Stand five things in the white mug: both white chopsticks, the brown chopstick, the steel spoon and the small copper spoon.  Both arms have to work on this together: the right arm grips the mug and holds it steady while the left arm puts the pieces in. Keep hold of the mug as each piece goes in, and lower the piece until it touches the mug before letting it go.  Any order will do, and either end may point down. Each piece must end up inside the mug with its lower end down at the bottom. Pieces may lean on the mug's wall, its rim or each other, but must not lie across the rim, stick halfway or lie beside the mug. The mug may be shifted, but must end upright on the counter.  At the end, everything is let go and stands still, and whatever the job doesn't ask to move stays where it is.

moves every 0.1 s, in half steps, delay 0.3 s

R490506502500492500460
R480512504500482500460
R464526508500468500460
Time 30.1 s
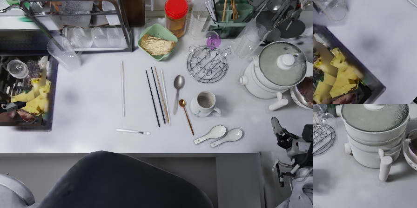C576 R604676289510528596599502489121e556701178 L405670308555558559574499432120e379673205

R455534511503458501471
R443542514503448501483
R439546513500442500493
R437546514500440500500e587464498
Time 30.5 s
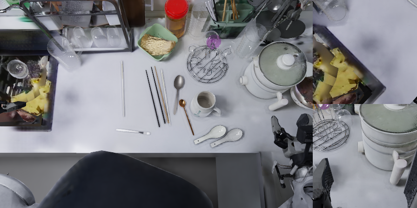C576 R597679291493526596600501506072e560700176 L405670308555558559574499432120e379673205

R437546516500440500500e627430485
R437550514500442500500
R437556510497442499500
R445558502496446495500e665298554
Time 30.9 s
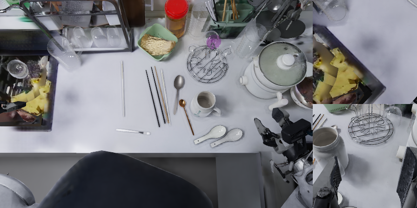C576 R583686294454523586588501547061e574693176 L405670308555558559574499432120e379673205

R461560494496450495500e625310584
R490554485493462494500e587344580
R510546481493472494500e561372568
R528536478495484493500e541404544
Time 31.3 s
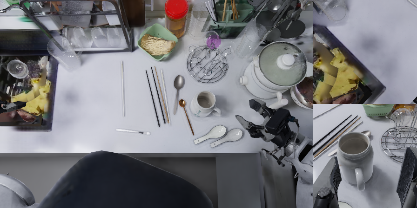C576 R568690298430519568570500572061e600672178 L405670308555558559574499432120e379673205

R534524482495492493500e524436523
R527512492496498495500
R508500499
hold
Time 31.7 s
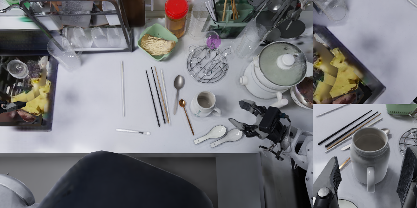C576 R566697296421522557558500581061e609656188 L405670308555558559574499432120e379673205

hold
hold
R499516503500500500479
R495532504499500498479
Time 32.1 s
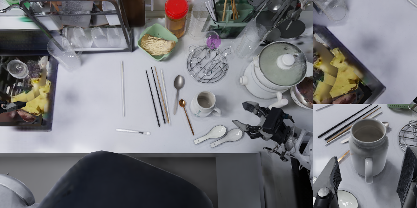C576 R567697296420523556558500582061e610653189 L405670308555558559574499432120e379673205

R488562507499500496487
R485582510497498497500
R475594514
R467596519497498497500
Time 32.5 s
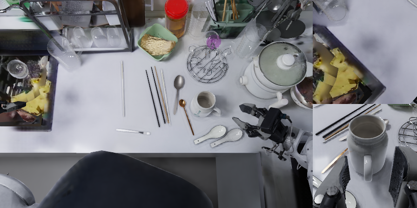C576 R567702297421524557558499582041e608656192 L405670308555558559574499432120e379673205

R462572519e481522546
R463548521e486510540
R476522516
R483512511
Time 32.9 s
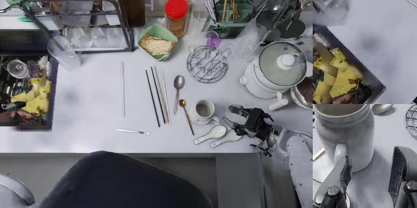C576 R561720301421526555557500582041e605662198 L405670308555558559574499432120e379673205

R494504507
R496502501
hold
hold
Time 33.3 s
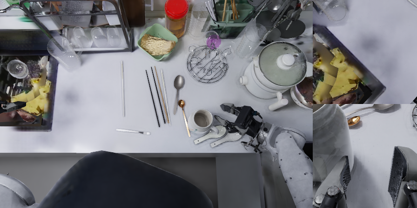C576 R557722303420526555556500583041e604663202 L405670308555558559574499432120e379673205

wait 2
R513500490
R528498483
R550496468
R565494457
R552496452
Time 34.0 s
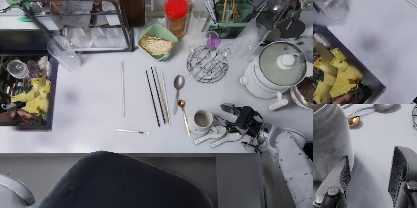C576 R559722302420526555556500583041e604663202 L405670308555558559574499432120e379673205

R530496450
R491500439500502500500e519468450
R467502433500504500500e518464441
R451506446
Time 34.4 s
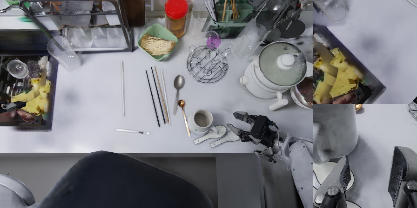C576 R569720292421526555557499582041e607659194 L405670308555558559574499432120e379673205

R448504471498502501500
R446508500
R448508516
R462506519
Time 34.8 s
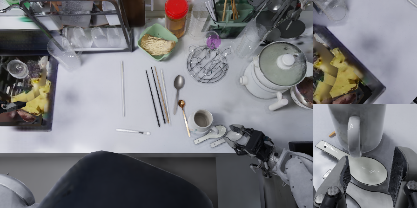C576 R563721284422527557559499581041e609655187 L405670308555558559574499432120e379673205

R475502514
R490502506
R494500502
hold
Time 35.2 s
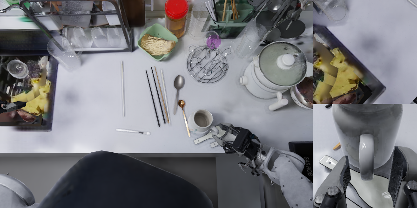C576 R555723286423527557559500580041e609656188 L405670308555558559574499432120e379673205

hold
R497500499501500502460 L517500504499508503460
R497500497501500502460 L535502508498514507460
R497500499500500500472 L567504512494528513460e442446533
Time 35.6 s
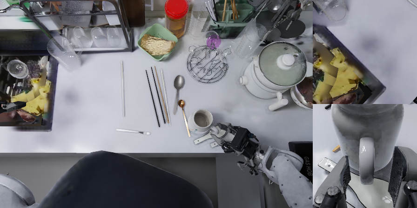C576 R554723286423527557559500581041e609657189 L405670308555558559574499432120e378673205

R497500499500500500486 L591506514492538518460e423422556
R499500498500498500486 L609516511491548525460
R499500498500498500486 L620518511493552526461
L625520507495554526477e449400632
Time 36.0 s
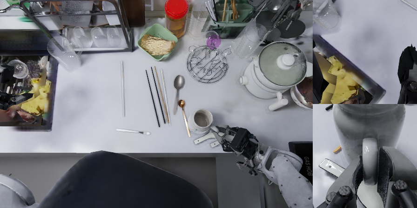C576 R554723286422526558560500580014e608657188 L414670310559563551564502423070e372667211

L624524503497552525490e466378642
L621534496496552527500
L619536490498554529500
R506500515500506500490 L614540485502554527500
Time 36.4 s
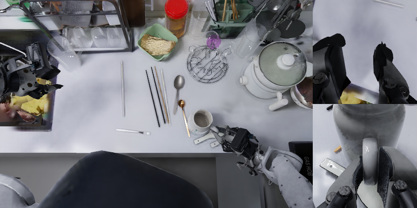C576 R554723286422526557559500581014e608657188 L438672312561574526532507405026e361648234

R512500530500512500490 L611546482503552529500
R518500540500518500490 L606554476505550528500
R521500541500518500490 L605558472506552528500
R521500541500518500490 L604560464509550522500
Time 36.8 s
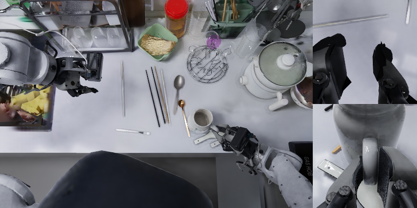C576 R554723289424526560562500578015e608657189 L466680310551586503488510401025e370616267

R519500542500518500490 L604560459511550522500
R519500542500518500490 L602562454510548520500
R518500540500518500490 L601562452511548517500
R514500531500514500490 L600564448511548517500
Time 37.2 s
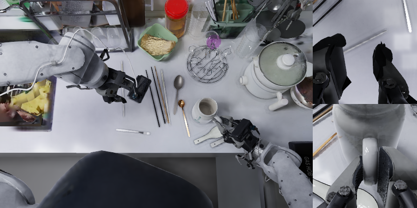C576 R558723297433526569572500570015e608658190 L487691304535593493453512413025e398599287

R511500522500510500490 L599564446511548517500
R506500510 L599566446513548516500
R504500505 L598566449513546516500
L595564448513544516500
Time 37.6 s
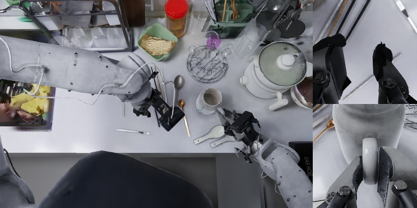C576 R561723303439526575578500563015e607659192 L507703294520598492425511435025e428601295

L594560450512544515500
L578550459509536512500
L564540466506528510500e594526450
L541526479505518507500e567506457
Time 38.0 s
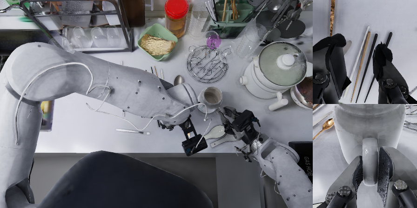C576 R561723304440526576578500562015e607659192 L526716284507600498407505464025e455609292

L525516492506510504500
L509506505
hold
hold
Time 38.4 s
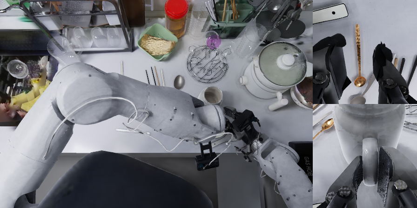C576 R562723304440526576578500562015e607659192 L535722279502600501403502477025e470614285

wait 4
L498516507500500500491
L499534513500500500491
L496552517500498500494
L498560516e517530489
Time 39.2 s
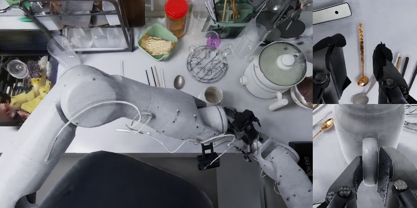C576 R562723304440526576579500562015e607659192 L536723280502600501402502478022e472616285

L497550508e522518485
L498534505
L501522502
L502516499
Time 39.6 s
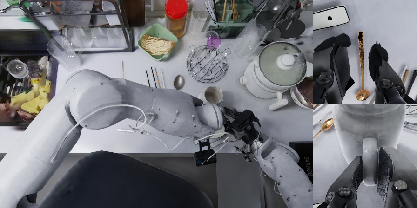C576 R562723304440526576579500562015e607659192 L535733283502600501403502477017e473621284

L502508499500500500483
L500506500500500500484e508496493
L497504497500500500493e508494493
L497504497
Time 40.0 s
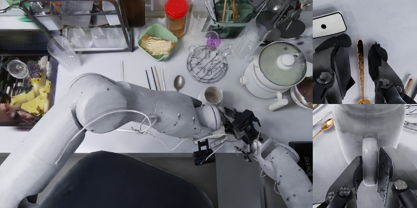C576 R562723304440526576579500562015e607659192 L535736283502600501403502477011e475622283

L497504497
L497504497
L497504497
L497504497
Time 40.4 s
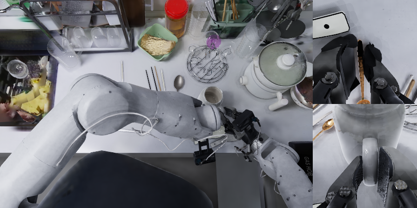C576 R562723304440526576579500562015e607659192 L536736283502600501403502477005e476621282

L497504497
L497504497
L497504497
L497504497
L497504497
L497504497
L497504497
L497504497
L497504497
L497504497
L497504497
L497486499
L497468499
L507432506493494494496
L513406512486488486496
L521384522480480478496
L524376523476476473496
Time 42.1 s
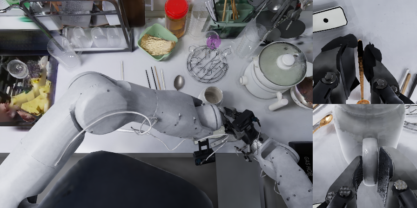C576 R562723304440526576579500562014e607659192 L535730283503600499403502475005e472617284

L529372530472470468496
L532372533469468465496
L535382536466466464496
L535392536466466462496e432482518
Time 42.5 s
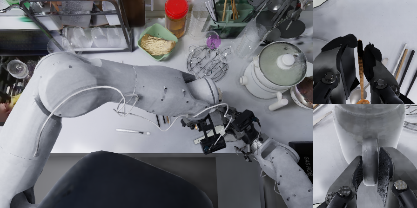C576 R562723304440526576579500562014e607659192 L539707288522596484410513458005e460606289

L534408538466464462496e438496518
L531422541466464462496
L531440535464466463496
L532452533464466463496
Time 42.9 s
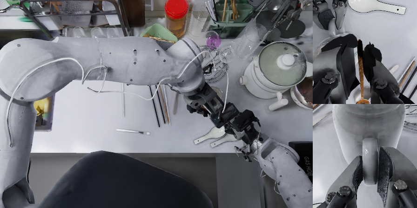C576 R562723304440526576579500562014e607659192 L546687294548583471426520436005e447603294

L532464533464464463496
L530474533464464463496
L527484530465468466496
L526490528465468466496
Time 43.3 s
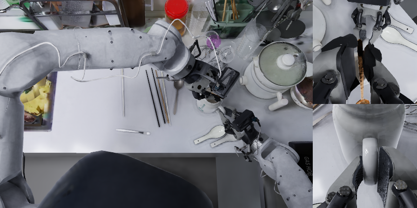C576 R562723304440526576579500562014e607659192 L552675302575558469451519415005e437608298

L522494524472474472496
L517500515477482481496e511514500
L513496510487488488496e518492497
L506502509496494495496
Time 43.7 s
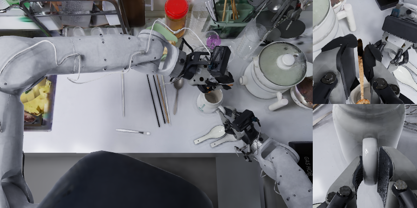C576 R562723304440526576579500562014e607659192 L558672309594529480477504403005e433618300

L503500503
hold
hold
hold
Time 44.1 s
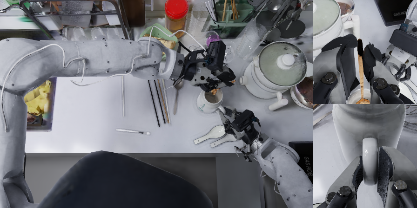C576 R562723304440526576579500562014e607659192 L560671310596522483483499402005e434619300

hold
L500514500
L499532498502500499496
L497566493507500502496
L496588491510502503496e537518496
L495606487508502503496e547524494
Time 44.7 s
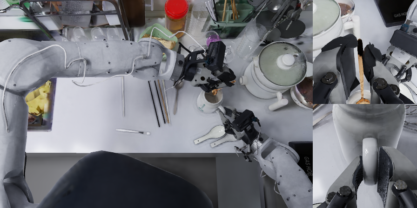C576 R562723304440526576579500562014e607659192 L560673310596521483483499401005e435621300

L494612490511502506496
L494594490509502505496
L495572493
L497548497503500501496e533512491
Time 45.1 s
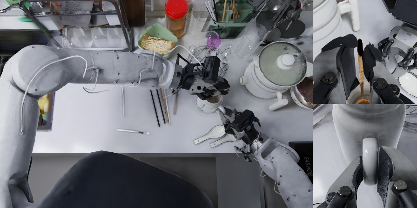C576 R562723304440526576579500562014e607659192 L559692308596524484482506402005e442626300

L497536497e535498491
L499522496
L498514501
L498510501
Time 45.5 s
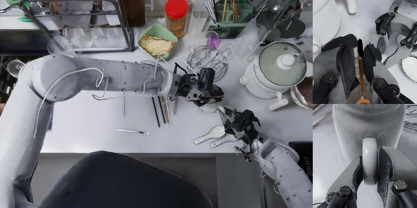C576 R562723304440526576579500562014e607659192 L559703307596525484481508402005e446632298

L496508500e514492497
L496508500501502504518e514492497
L497510497503502503518
L497506499501500502514
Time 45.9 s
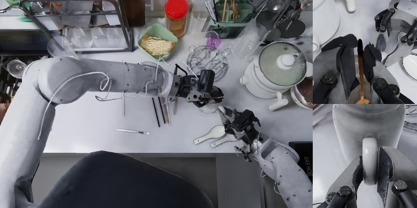C576 R562723304440526576579500562014e607659192 L559704307596524484482508402005e449631298

hold
hold
hold
hold
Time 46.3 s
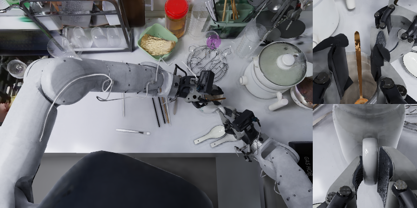C576 R562723304440526576579500562014e607659192 L559705307595525484481509402021e450630297

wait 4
L496484500
L491468499
L485454500505506502500
L480450497511510506500e499430496
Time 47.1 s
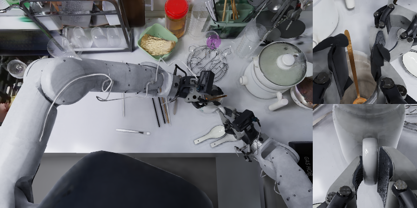C576 R562723304440526576579500562014e607659192 L558705307595526484481509402021e450629297

L473464496520520514500e511424489
L467480493528530521500
L464494497534534525500
L465498499538538526500
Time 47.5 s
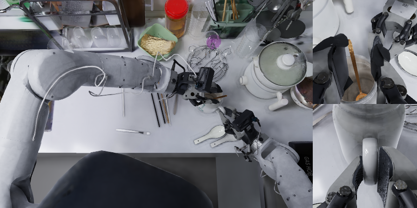C576 R562723304440526576579500562014e607659192 L555697306593530480475513404021e448620298

L463500499539538528500
L464500501536538527500
L464508501536538527500
L466514500538538526500
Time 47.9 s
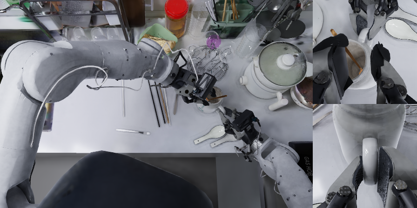C576 R562723304440526576579500562014e607659192 L547696304579552467449526418021e452608294

L465522499539538528500
L464528497537540528500
L463538498537540528500e528492478
L465546499536538527500e525498482
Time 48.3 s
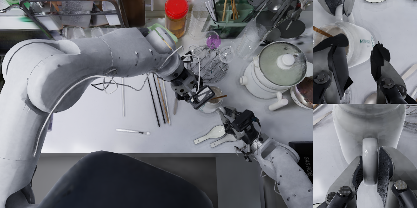C576 R562723304440526576579500562014e607659192 L540699304557574465423532444021e458600289

L469554493534538525500
L466564490534540527500
L463568493534538527500
L464566495532536526500e523524493
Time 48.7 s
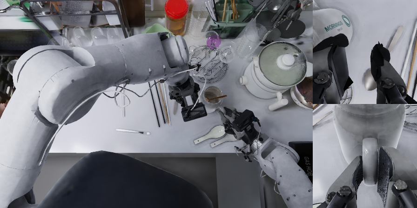C576 R562723304440526576579500562014e607659192 L532707304531592475406525476021e465598284

L472554494525530520500e506526509
L483544485516520513500
L489528489510514509500
L493518492507510506500e492516514
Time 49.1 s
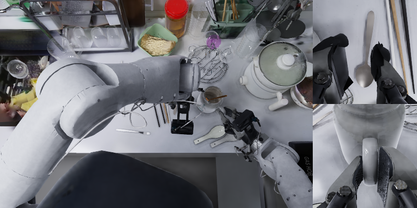C576 R562723304440526576579500562014e607659192 L524720304508599494401508506021e472601279

L496508500e484512519
L502504493
L500502496
hold
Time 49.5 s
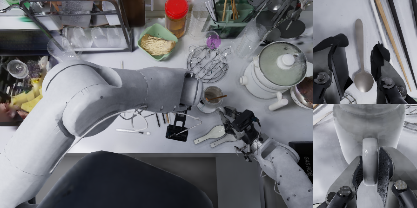C576 R562723304440526576579500562014e607659192 L522724303502600501401502516021e473604280

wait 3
L502514506498498501500
L504528511498496501500
L504540516
L503546512500496500500e494554522
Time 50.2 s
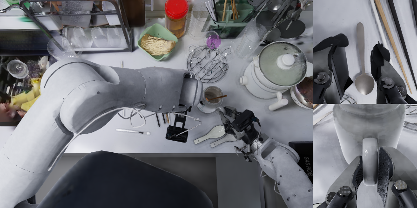C576 R562723304440526576579500562014e607659192 L522725302502600500401502516021e472605282

L500540506e489546521
L502530499
L504516499
L503512503
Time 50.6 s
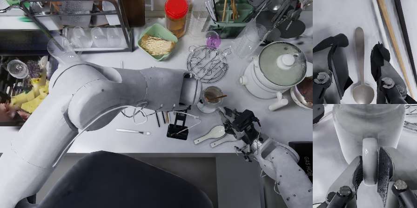C576 R562723304440526576579500562014e607659192 L523733305502600500401502513021e472613284

L501506504500500500479
L501502502500500500479
L498502501501500502489
L500502500501500502492
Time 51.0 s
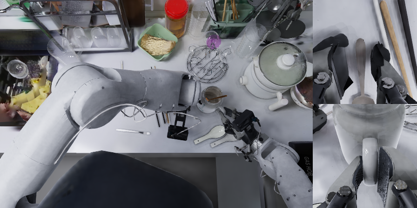C576 R562723304440526576579500562014e607659192 L523736305502600500401502512011e471616285

L500502500500500500492
L498502501500500500492e493504505
hold
hold
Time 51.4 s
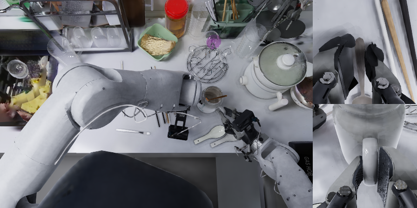C576 R562723304440526576579500562014e607659192 L523736305501600500401501512009e471617285

hold
hold
L501484497
L501468497
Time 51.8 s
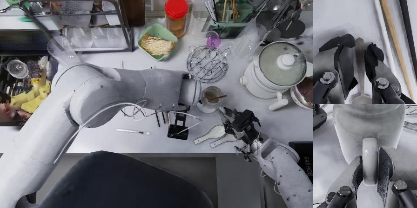C576 R562723304440526576579500562014e607659192 L523736305502600500401502512009e470616286

L512432504493490492492
L520410507484482487492
L531388514477474481492
L539380511472468477492
L544378515468462474492
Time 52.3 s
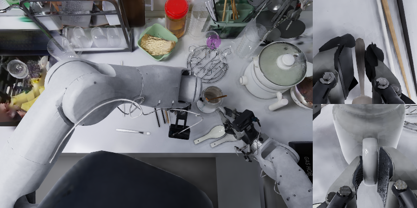C576 R562723304440526576579500562014e607659192 L524725304505600494400506506009e467610287

L549380515466460473492
L549388515466460473492
L547396516466460473492
L544408515466460473492
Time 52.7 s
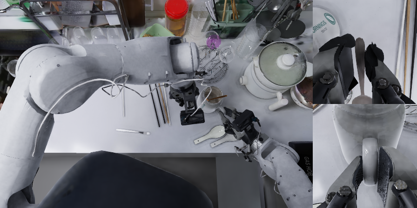C576 R562723304440526576579500562014e607659192 L531705305522595477403518482009e459604290

L544418515468460472492e472488505
L542434514466460473492e478492504
L539444517466462475492
L538456515466460475492
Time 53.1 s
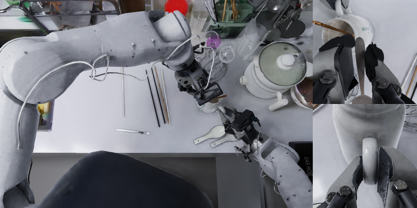C576 R562723304440526576579500562014e607659192 L540686306549579464418527449009e450602293

L540464510466460473492
L539472506464462473492
L540478508465462475492
L538484509465464477492
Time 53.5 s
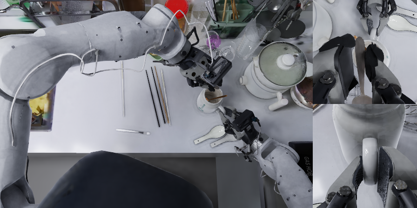C576 R562723304440526576579500562014e607659192 L549675309573558464442524422009e445602294

L534488506467466476492
L527492504473472480492
L522494502479480485492
L514494503487488490492
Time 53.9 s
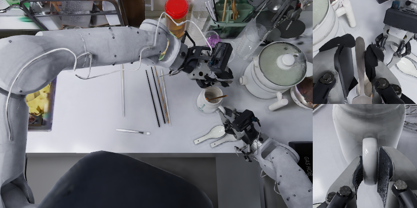C576 R562723304440526576579500562014e607659192 L558670311592533477473507404009e441608297

L507496502493492494492
L503494503
L503494503
L501496504
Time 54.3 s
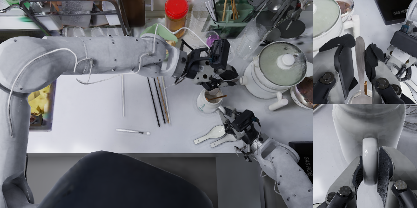C576 R562723304440526576579500562014e607659192 L561670311595524482482499402009e440612298

L501496504
L501496504
L501494504
L501494504
L501496504
L501496504
L501496504
L501496504
L501496504
L501496502
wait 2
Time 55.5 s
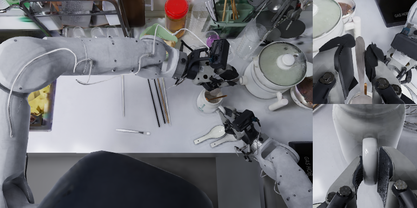C576 R562723304440526576579500562014e607659192 L561670311596523483483498401009e439612299

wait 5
L500516500
L498534501
L496570500501500504492
L492592501
L490608497500500506492
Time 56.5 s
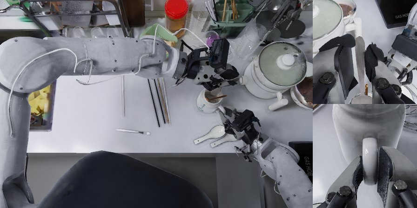C576 R562723304440526576579500562014e607659192 L561671311596522484484499401009e440614299

L489614500498500507492e536552494
L493596498500500506492e539540491
L493578498501500508492
L496552500
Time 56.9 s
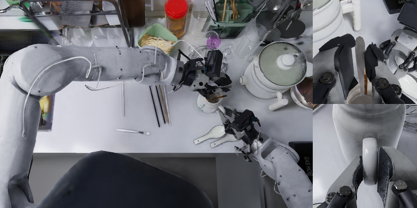C576 R562723304440526576579500562014e607659192 L560687311596524484484499401009e443622299

L496538501
L496524501e525500492
L496518500e527492492
L497514497
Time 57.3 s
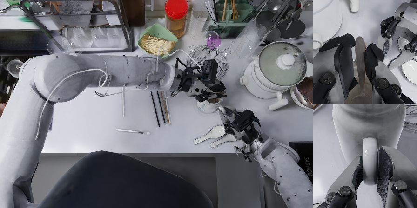C576 R562723304440526576579500562014e607659192 L560701311595527484484498401009e449628298

L496512500
L494512500501502504514
L494512500501500504514
L496510500501500504512
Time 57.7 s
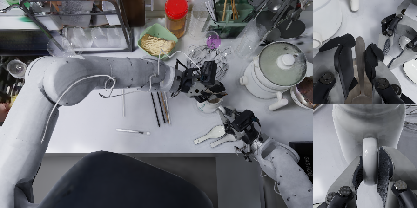C576 R562723304440526576579500562014e607659192 L560702311595526484484499401009e452628297

L497506499
L498504501
L497504499
L497504499
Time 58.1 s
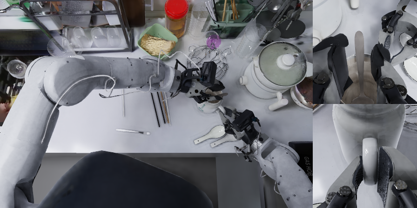C576 R562723304440526576579500562014e607659192 L559703311595528484484499401021e452627297

L497506499
L498506501
L498504501
L498504501
L498504501
L498504501
L498504501
L498504501
L498504501
L498504501
L498504501
L498504501
hold
L494488502
L492472501
L484450502503504501500
L476438499505506502500
L456456498513516510500e485426495
L441478491520524518500e490430491
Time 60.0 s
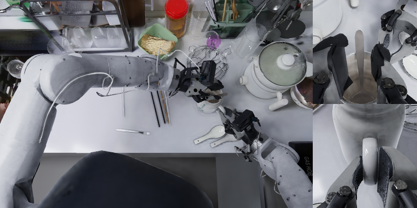C576 R562723304440526576579500562014e607659192 L558700311594529484483499401021e451624297

L424494491528530523500
L412496489532534526500
L406496492532536528500
L406496492532536528500
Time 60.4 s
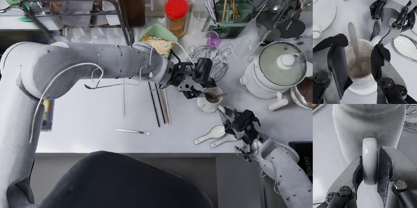C576 R562723304440526576579500562014e607659192 L546695310586544474467510406021e447610296

L406500490532536528500
L405504488532538528500e477446479
L407512487532538528500e479454480
L411518487532536526500
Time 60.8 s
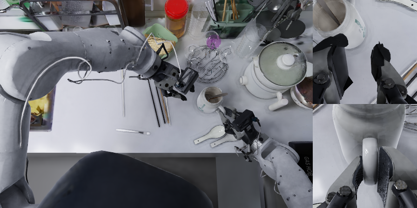C576 R562723304440526576579500562014e607659192 L528696308569565468444520420021e445598293

L409534486532536528500
L406544485532538528500
L405556483532538528500
L405564483531538531500e513490489
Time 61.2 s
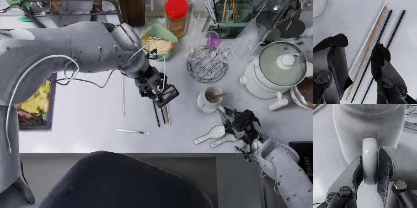C576 R562723304440526576579500562014e607659192 L508701307545585471420523444021e443589289

L408566480529536530500e515498494
L417562479527534526500
L432552479521528522500
L446540483515520518500
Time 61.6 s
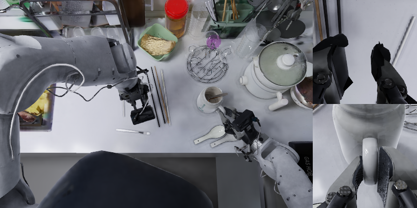C576 R562723304440526576579500562014e607659192 L486714306516598488404513476021e447586285

L467524487508512510500
L480516486502508506500
L493506492
L499502492
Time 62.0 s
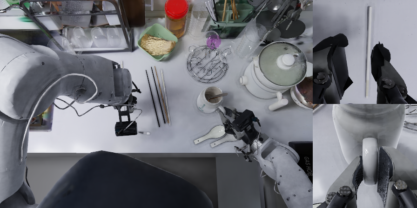C576 R562723304440526576579500562014e607659192 L476722304503600499401503490021e452586284

L502500493
L502500493
L502500495
L502500495
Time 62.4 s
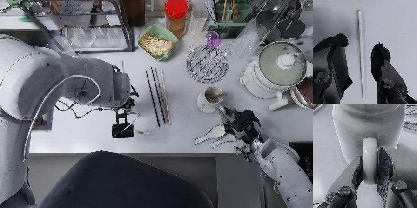C576 R562723304440526576579500562014e607659192 L474723304501600500400501493021e453587284

L502500495
L502500495
L502500495
L502500495
L502500495
L503500497
L503500497
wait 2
L500508511
L501514523
L499526546
L497534559
L496540549502498499500
L495540532
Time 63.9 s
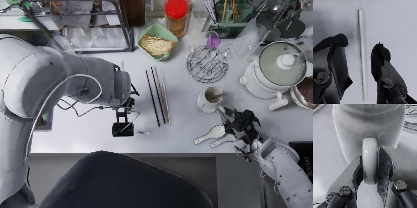C576 R562723304440526576579500562014e607659192 L474725306501600500400501494021e453589285

L497532514
L498524507
L500516504
L498512505e493512509
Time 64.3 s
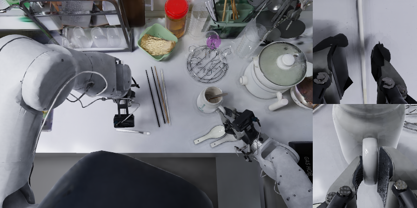C576 R562723304440526576579500562014e607659192 L474733314502600500400502493021e454597289

L498506505503498501478e492506507
L499502503500498500478
L500502500500498500489
L500500500
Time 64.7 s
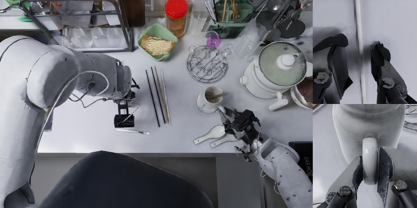C576 R562723304440526576579500562014e607659192 L474736314502600501400502493017e454600291

hold
hold
hold
hold
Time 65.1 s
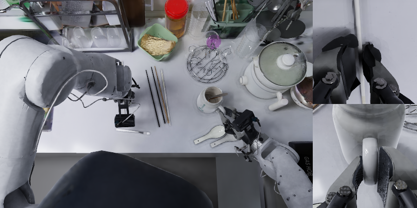C576 R562723304440526576579500562014e607659192 L474736314502600501400502493004e453600291

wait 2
L500482500
L502464499
L522432502493494494497
L537412501487488488497
L556394506485482482497
L565386507481478479497e445452487
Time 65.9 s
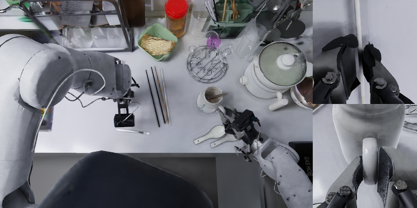C576 R562723304440526576579500562014e607659192 L474729313502600498400502490004e450595289

L576384509480476476497e443464492
L583388508477474475497
L586392507475472473497
L589396508474470472497
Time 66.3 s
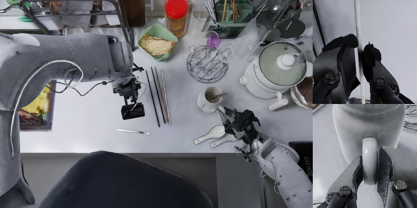C576 R562723304440526576579500562014e607659192 L484711313514598486403511477004e444587287

L593402507473470470497
L595406506471468470497e478508509
L600414504469466469497e484516515
L607422503467464466497
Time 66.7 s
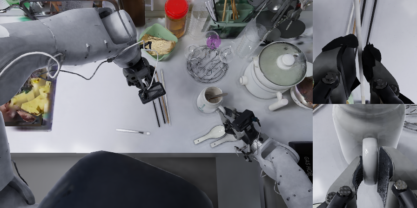C576 R562723304440526576579500562014e607659192 L504687312540587471416522451004e437584286

L606434501465464466497
L604444502463464467497
L603458500463464467497
L605468500466464468497
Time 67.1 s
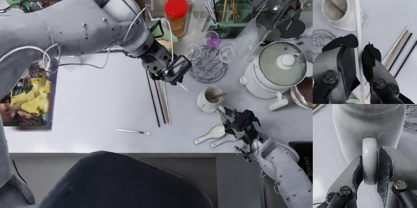C576 R562723304440526576579500562014e607659192 L525671312567566466438524425004e436587289

L603480499467466470497
L599486496467468470497e518556525
L580496496473474476497e513554523
L561496497477480481497
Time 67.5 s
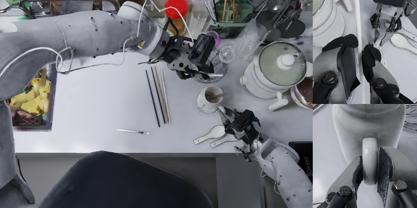C576 R562723304440526576579500562014e607659192 L544663313586543472463515408004e438592291

L539496500487488488497
L523500499493492492497
L511498502499496496497
hold
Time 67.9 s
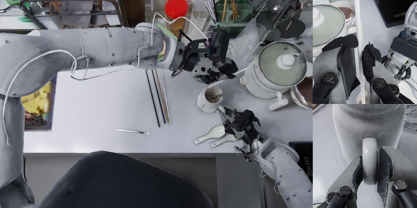C576 R562723304440526576579500562014e607659192 L560661312596523482481501402004e442601295

hold
hold
hold
hold
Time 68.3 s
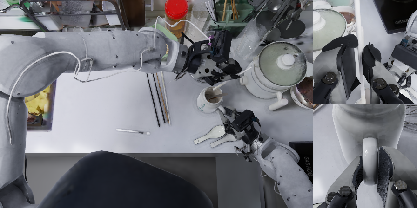C576 R562723304440526576579500562014e607659192 L561661312596522483483501401004e443603295

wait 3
L499518503
L499534503503500501497
L496570501503500503497
L496592501506500504497
L498612501507502506497
L500616500507502508497
L501598502505500507497
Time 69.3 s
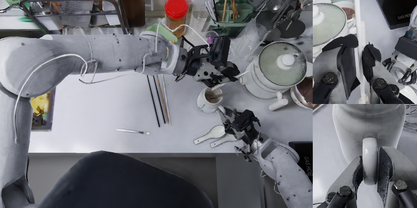C576 R562723304440526576579500562014e607659192 L561669312596523484482504402004e445607296

L502578499504500505497
L502552499
L499538498501500504497
L498524501
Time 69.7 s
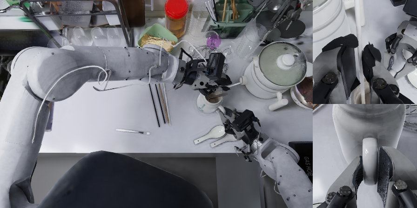C576 R562723304440526576579500562014e607659192 L562689312595527484481508402004e450618297

L498518501
L498512501e513498495
L498508501e513494495
L496508500501500504514
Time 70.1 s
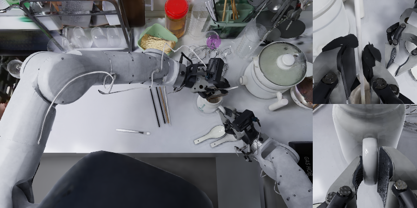C576 R562723304440526576579500562014e607659192 L562695312594529484481509402004e453622296

L496506501501500502513
L496506500501500502510
L497504499
L497504499
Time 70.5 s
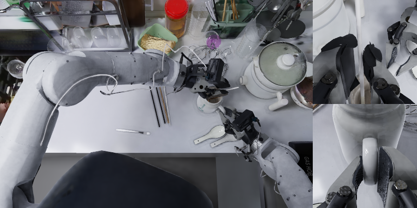C576 R562723304440526576579500562014e607659192 L562696312594529484481509402009e454621296

L497504499
L497504499
hold
hold
hold
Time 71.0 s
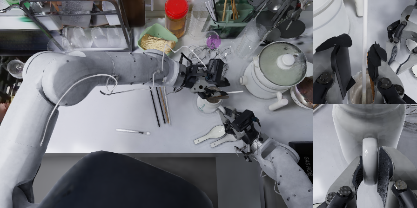C576 R562723304440526576579500562014e607659192 L562696312594530484481509402015e454621296

hold
L488490503
L476478505
L458472503506506504500
L449472496511512511500
L449484490519520521500
L453496484525526527500
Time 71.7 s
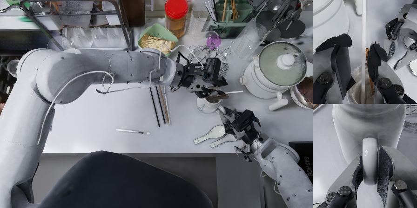C576 R562723304440526576579500562014e607659192 L558694312594531483480510403015e452617296

L455506479529530531500
L456508474530534533500
L456512474533536534500
L454516477533534534500
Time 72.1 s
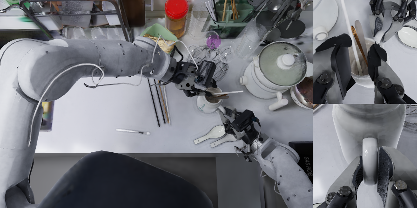C576 R562723304440526576579500562014e607659192 L548692310584548475463519409015e450606294

L454524475533534534500
L454530475533534534500
L454542475533534534500
L453548473532534537500e530488473
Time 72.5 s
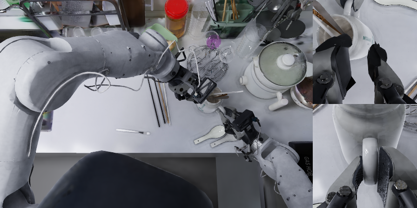C576 R562723304440526576579500562014e607659192 L538697304559575472433526430015e456595287

L451560474532536537500e529500480
L458564469530536533500
L460570469528534532500
L459568471528532532500e532524489
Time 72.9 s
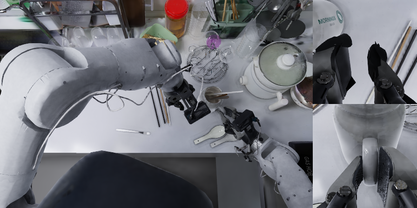C576 R562723304440526576579500562014e607659192 L529705301534592480415521452015e463592281

L466556479523524525500e514528508
L478544472511518517500
L486528482506512510500
L491518488505508507500e492518518
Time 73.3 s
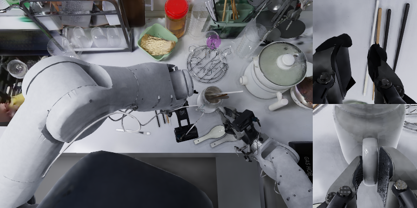C576 R562723304440526576579500562014e607659192 L520718297509599496403508476015e470594277

L494508496e485514521
L500504489
L502500493
hold
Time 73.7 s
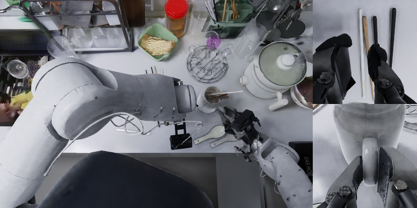C576 R562723304440526576579500562014e607659192 L517723295502600502401502484015e471598279

hold
L500506515
L499510530
L496518562
L495524579e477554541
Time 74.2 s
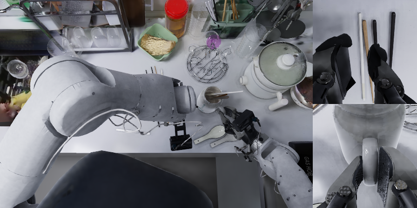C576 R562723304440526576579500562014e607659192 L517723294502600501401502485015e470599280

L494530571e479558538
L499534548
L502532521
L498528511
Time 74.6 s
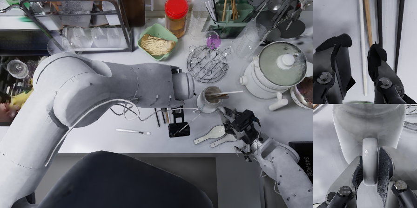C576 R562723304440526576579500562014e607659192 L516727307502600502401502485015e468605284

L500522500
L500516500
L500512500
L501512502
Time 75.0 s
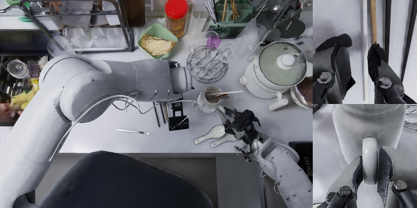C576 R562723304440526576579500562014e607659192 L516733311502600501401502484015e467612287

L501510502
L501508502
L501504502
hold
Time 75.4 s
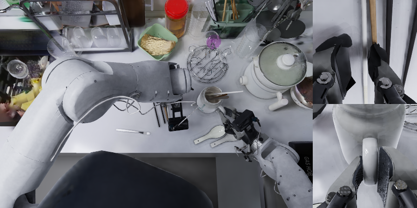C576 R562723304440526576579500562014e607659192 L516735311502600500401502484015e468614287

hold
hold
L501502502501500502485
L501500502501500502485
L500500500500500500493
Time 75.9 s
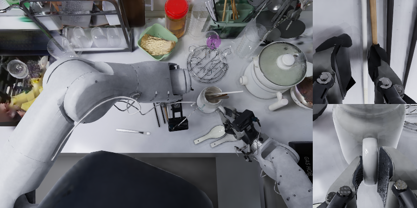C576 R562723304440526576579500562014e607659192 L516736311502600501401502484015e468615287

hold
hold
hold
hold
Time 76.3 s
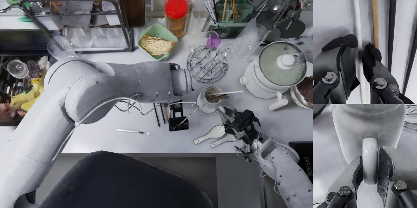C576 R562723304440526576579500562014e607659192 L517736311502600501401502484004e468615287

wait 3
L502486493
L503470486
L512440482494494496497
L517418483488490492497
L528396494483482483497
L535386497479478478497
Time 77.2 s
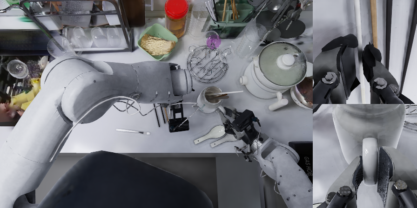C576 R562723304440526576579500562014e607659192 L517730309502600499402502483004e466610287

L542380503475474473497
L546382501472470472497
L547386505469468469497
L552386507468466467497
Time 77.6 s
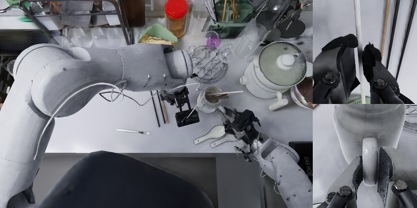C576 R562723304440526576579500562014e607659192 L522712307515598488405511470004e459601288

L550398508468464467497
L552410506468466467497
L550428506466466468497
L550436508465466466497
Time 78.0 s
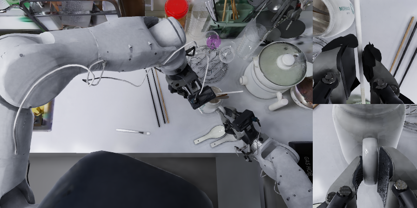C576 R562723304440526576579500562014e607659192 L532689307540587472419520445004e449595290

L548452507466466468497e478510511
L546462503466466468497e481514512
L546476501466466468497
L546480501464466469497
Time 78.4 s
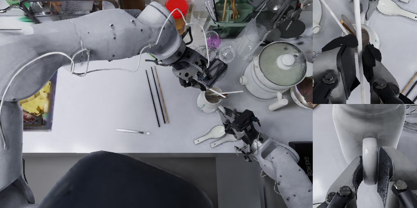C576 R562723304440526576579500562014e607659192 L543674309567567467441521422004e443596292

L544486498467470470497
L542490498469470471497
L532496498474476478497
L524498495478484483497
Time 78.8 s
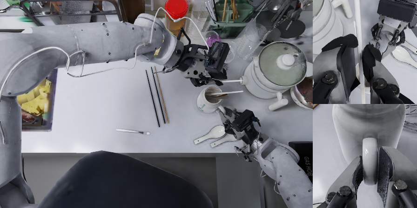C576 R562723304440526576579500562014e607659192 L554668310589538475469509405004e439601295

L516498498487490488497
L509500496493494494497
L504498499
hold
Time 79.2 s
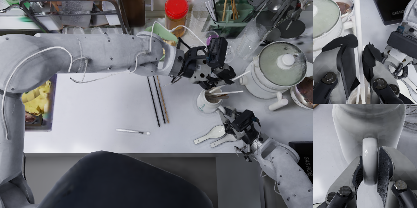C576 R562723304440526576579500562014e607659192 L559667310596523483483498401004e439607297

hold
hold
hold
hold
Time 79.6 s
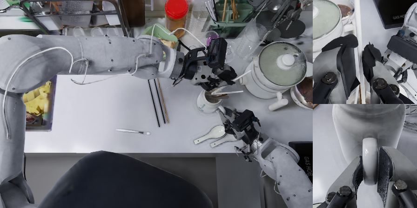C576 R562723304440526576579500562014e607659192 L559667310596522484484498401004e439608298

hold
L500516500498500501497
L499534498
L497568497495500504497
L497592497494498507497
L497610497493498509497
L499616496494498511497
L499598498495498510497
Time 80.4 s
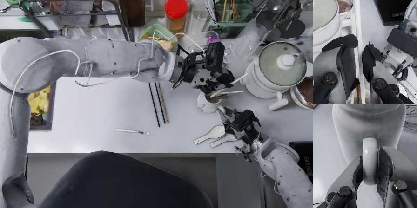C576 R562723304440526576579500562014e607659192 L559675309596523484485495401004e441613298

L501576497497500508497
L502550499e535514491
L500536500500500504497e534502489
L498524501
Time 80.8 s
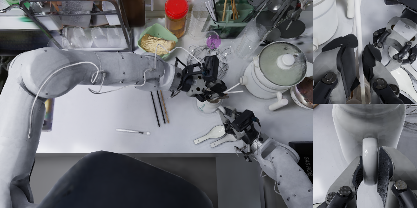C576 R562723304440526576579500562014e607659192 L559695309595528484487490401004e446623299

L499514503
L498512501
L497512499e511496496
L497510499501500504514e511494496
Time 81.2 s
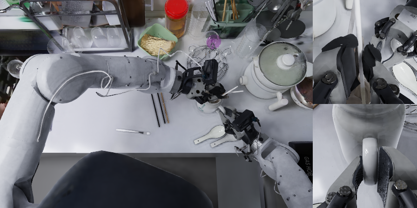C576 R562723304440526576579500562014e607659192 L560700309594529484487489401004e450625297

L495510498501502504513
L495508498501502502510
hold
hold
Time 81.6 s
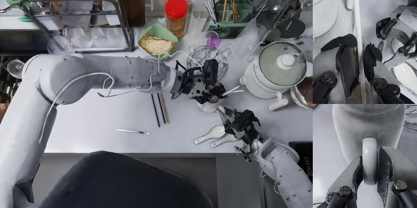C576 R562723304440526576579500562014e607659192 L560701309594529485487489401010e452625297

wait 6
L497482503
L495466504
L485452506504504505500
L479450502508510510500
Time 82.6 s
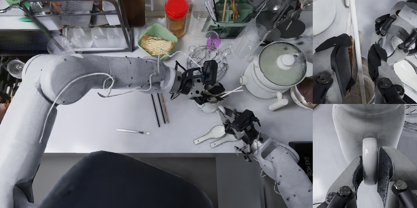C576 R562723304440526576579500562014e607659192 L559701309594530484486489402015e451624297

L469466497519518516500e500430489
L460486490526526522500e507432484
L453500484531534531500
L449504486535538534500
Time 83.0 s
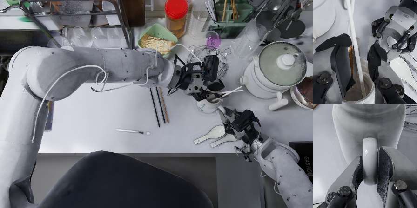C576 R562723304440526576579500562014e607659192 L556694309592535480482493402015e449616297

L448506484537540533500
L448512484536538531500
L448520482537538533500
L446526483537538533500
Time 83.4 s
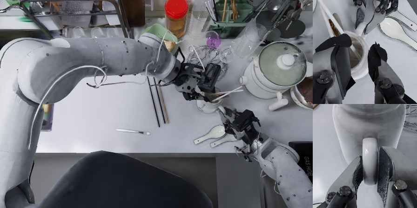C576 R562723304440526576579500562014e607659192 L545695305572562469454509412015e453603292

L448536482537538533500e522474474
L446544483535538534500e525482475
L449554475534540532500
L450562477534540532500
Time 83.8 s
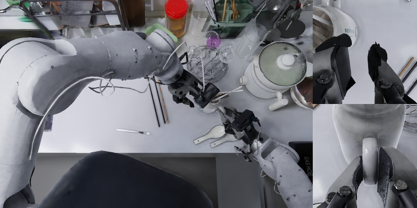C576 R562723304440526576579500562014e607659192 L533701303546585472429516432015e459595286

L449570479534538532500
L450572481534536532500e530518488
L457560483525530527500e514524503
L472546477515522518500
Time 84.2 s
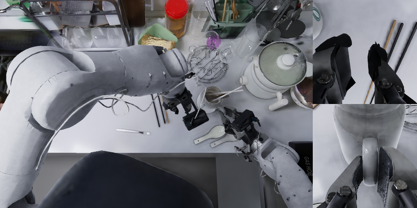C576 R562723304440526576579500562014e607659192 L523713299518597486410511458015e465594281

L483528485511514511500
L489518489507510506500e494516513
L495508498503504503500e484512519
L501504491
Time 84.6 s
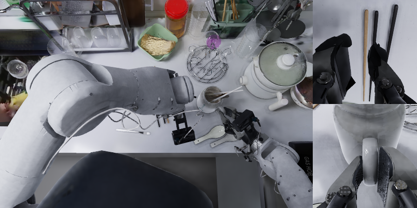C576 R562723304440526576579500562014e607659192 L516722296502600499403502475015e469598280

L502500495
hold
hold
L501504513
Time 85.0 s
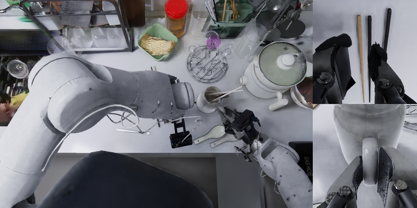C576 R562723304440526576579500562014e607659192 L515724296501600501403501477015e469599281

L499510526
L493518548
L492524561e477542535
L492530550e479546534
L498536529
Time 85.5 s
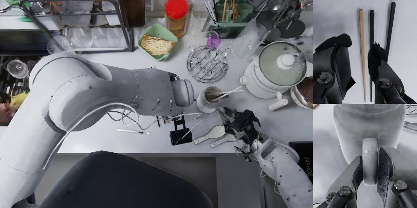C576 R562723304440526576579500562014e607659192 L515725299501600501403501477015e468601283

L501532508
L500524504
L502516499
L501512502
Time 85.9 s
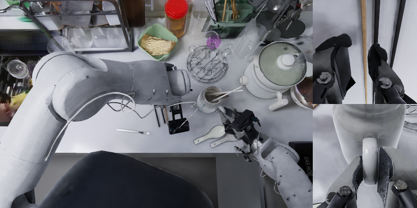C576 R562723304440526576579500562014e607659192 L514731308501600501403501477015e466609287

L501512502
L501512502
L501510502
L501508502
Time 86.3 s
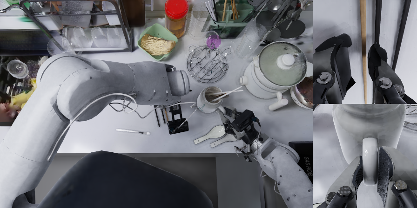C576 R562723304440526576579500562014e607659192 L514734308501600500403501477015e466612288

L503504501501500497485
L501502502501500497485
L500500500500500500493
hold
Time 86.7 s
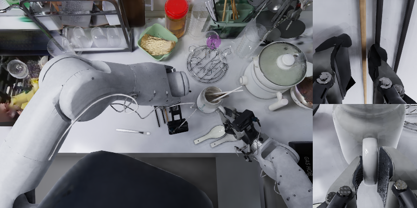C576 R562723304440526576579500562014e607659192 L514736308502600501403502477007e467613288

hold
hold
hold
hold
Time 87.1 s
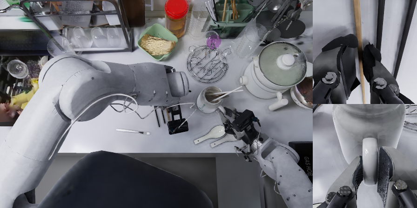C576 R562723304440526576579500562014e607659192 L514735308502600501403502477004e467612288

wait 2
L501490487
L505478474
L514454464497498497497
L520436462495494493497
L527408481490488487497
L533392496484484481497
L538380509480480476497e438448511
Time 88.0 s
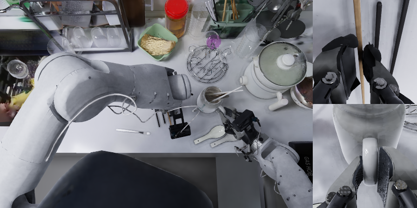C576 R562723304440526576579500562014e607659192 L516728302503600498404503474004e464606287

L542378507477478475497
L547376510474474472497
L552376516472470468497
L556380521471468464497
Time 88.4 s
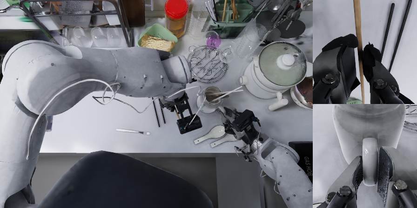C576 R562723304440526576579500562014e607659192 L522709301516598487408510462004e456597288

L557384520468466463497
L555398519468466463497
L556410521468466463497
L555428519466466464497
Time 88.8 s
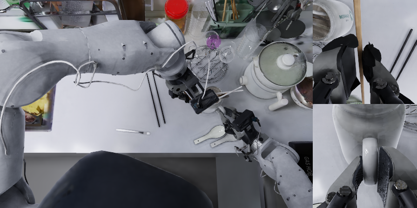C576 R562723304440526576579500562014e607659192 L532685303542587473422519440004e446592289

L555442519466466464497
L554456517466466464497
L553464516466466464497
L550476513465468466497
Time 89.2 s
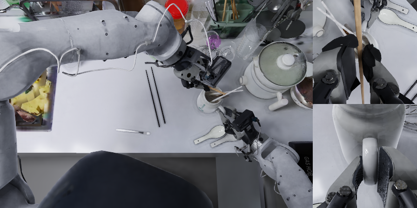C576 R562723304440526576579500562014e607659192 L544668307570564469446519418004e439594292

L547482511468470467497
L538490509475476473497
L529494504479482480497
L518496502487490488497
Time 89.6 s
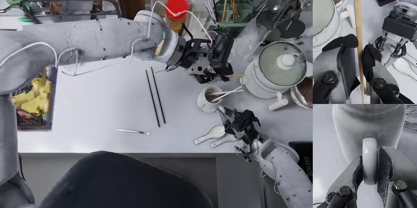C576 R562723304440526576579500562014e607659192 L556660311592533478474507404004e436601296

L511498500493494492497
L504498500
hold
hold
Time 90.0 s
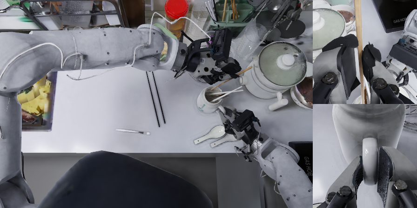C576 R562723304440526576579500562014e607659192 L560659312596522483483500401004e436606297

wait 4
L500516500
L498534501501500502497
L497570503502502506497
L496592506504500505497
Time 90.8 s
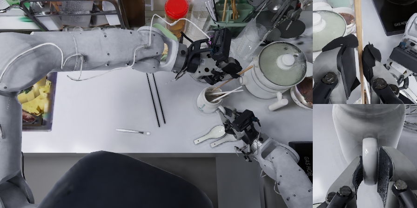C576 R562723304440526576579500562014e607659192 L560659312596521484484499401004e437607298

L495610504503500507497
L494616502504500509497
L496596501504500509497
L498576501503500507497
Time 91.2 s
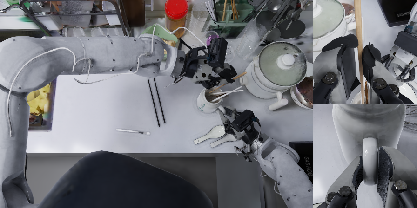C576 R562723304440526576579500562014e607659192 L560675312596524484483501401004e440615299

L501550502e532514494
L501538502e531504492
L499526503504502505497
L499516503
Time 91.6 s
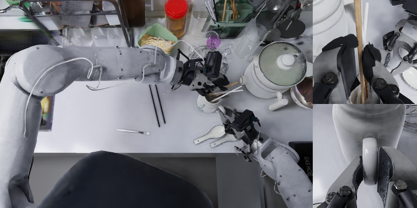C576 R562723304440526576579500562014e607659192 L560689312595528484483501401004e444622299

L498510501
L496510501
L496510501501500502519
L496510501501500502519
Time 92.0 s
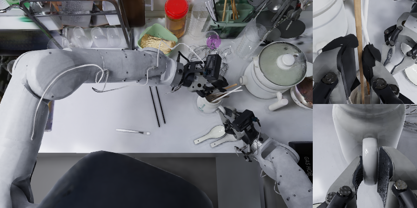C576 R562723304440526576579500562014e607659192 L560693312595529484483502402004e448622298

L497508499501500502515
hold
hold
hold
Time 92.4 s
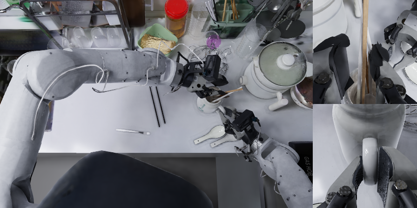C576 R562723304440526576579500562014e607659192 L560694312594529484483502401021e448623298

hold
hold
hold
hold
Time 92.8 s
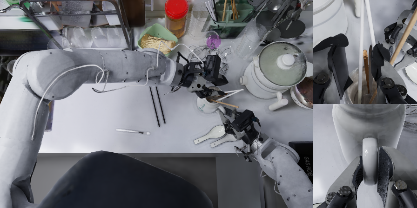C576 R562723304440526576579500562014e607659192 L560694312594529484483502401021e447622298

hold
L488494503
L478488504
L459474512
L447464512
R500500500500500500534 L431454516e451442500
R500500500500500500534 L421448518e441440497
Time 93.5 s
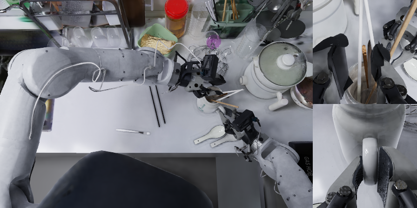C576 R562723304440526576579500562014e607659192 L556692313594530484482503402021e444619298

R500500500500500500528 L421450518
R500500500500500500509 L429452517
L448462510
L461470509
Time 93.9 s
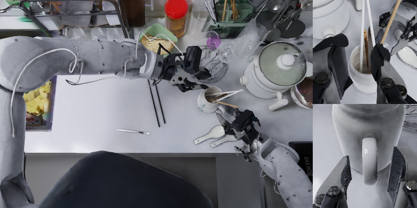C576 R562723304440526576579500562043e607659192 L543684315594530484483503402021e435610299

R510492487 L474482504
R520482475 L482488503
R540466454 L492494501
R552454441 L498496501
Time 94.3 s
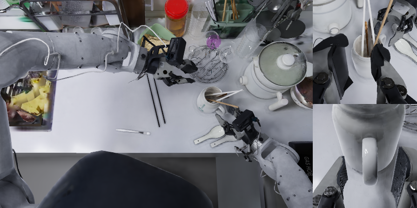C576 R562722304440526576579500562047e608659191 L533678318594530484483503402021e426604298

R555454444
R546462452
R529474469
R517484483
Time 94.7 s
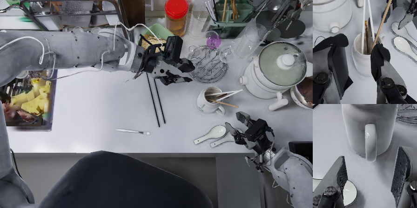C576 R571715293440526576579501562047e610652182 L532677318594530484483503402021e425604297

R504490494
R502494499
hold
hold
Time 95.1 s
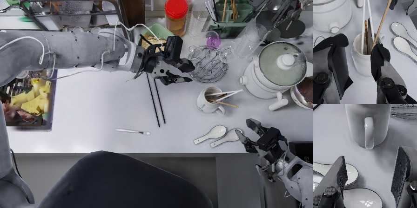C576 R575712288440527576579500562047e611648177 L532677318594530484483503402021e425604297

hold
hold
hold
hold
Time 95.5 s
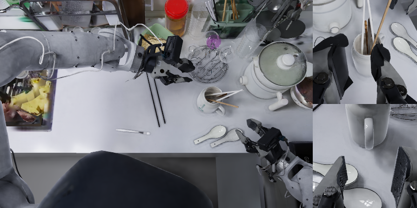C576 R575711288440526576579500562047e611647177 L532677318594530484483503402021e425604297

hold
hold
hold
hold
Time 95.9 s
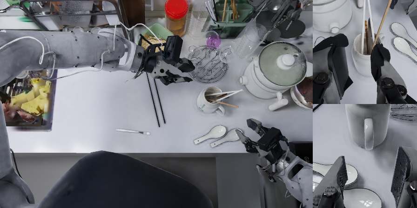C576 R575711288440526576579500562047e611647177 L531677318594530484483503402021e425604297

hold
hold
hold
hold
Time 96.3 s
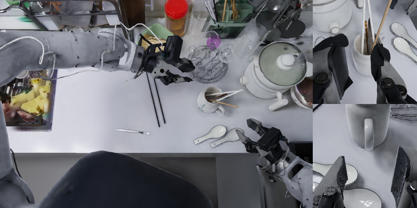C576 R575711288440526576579500562047e611647177 L532677318594530484483503402021e425604297

done
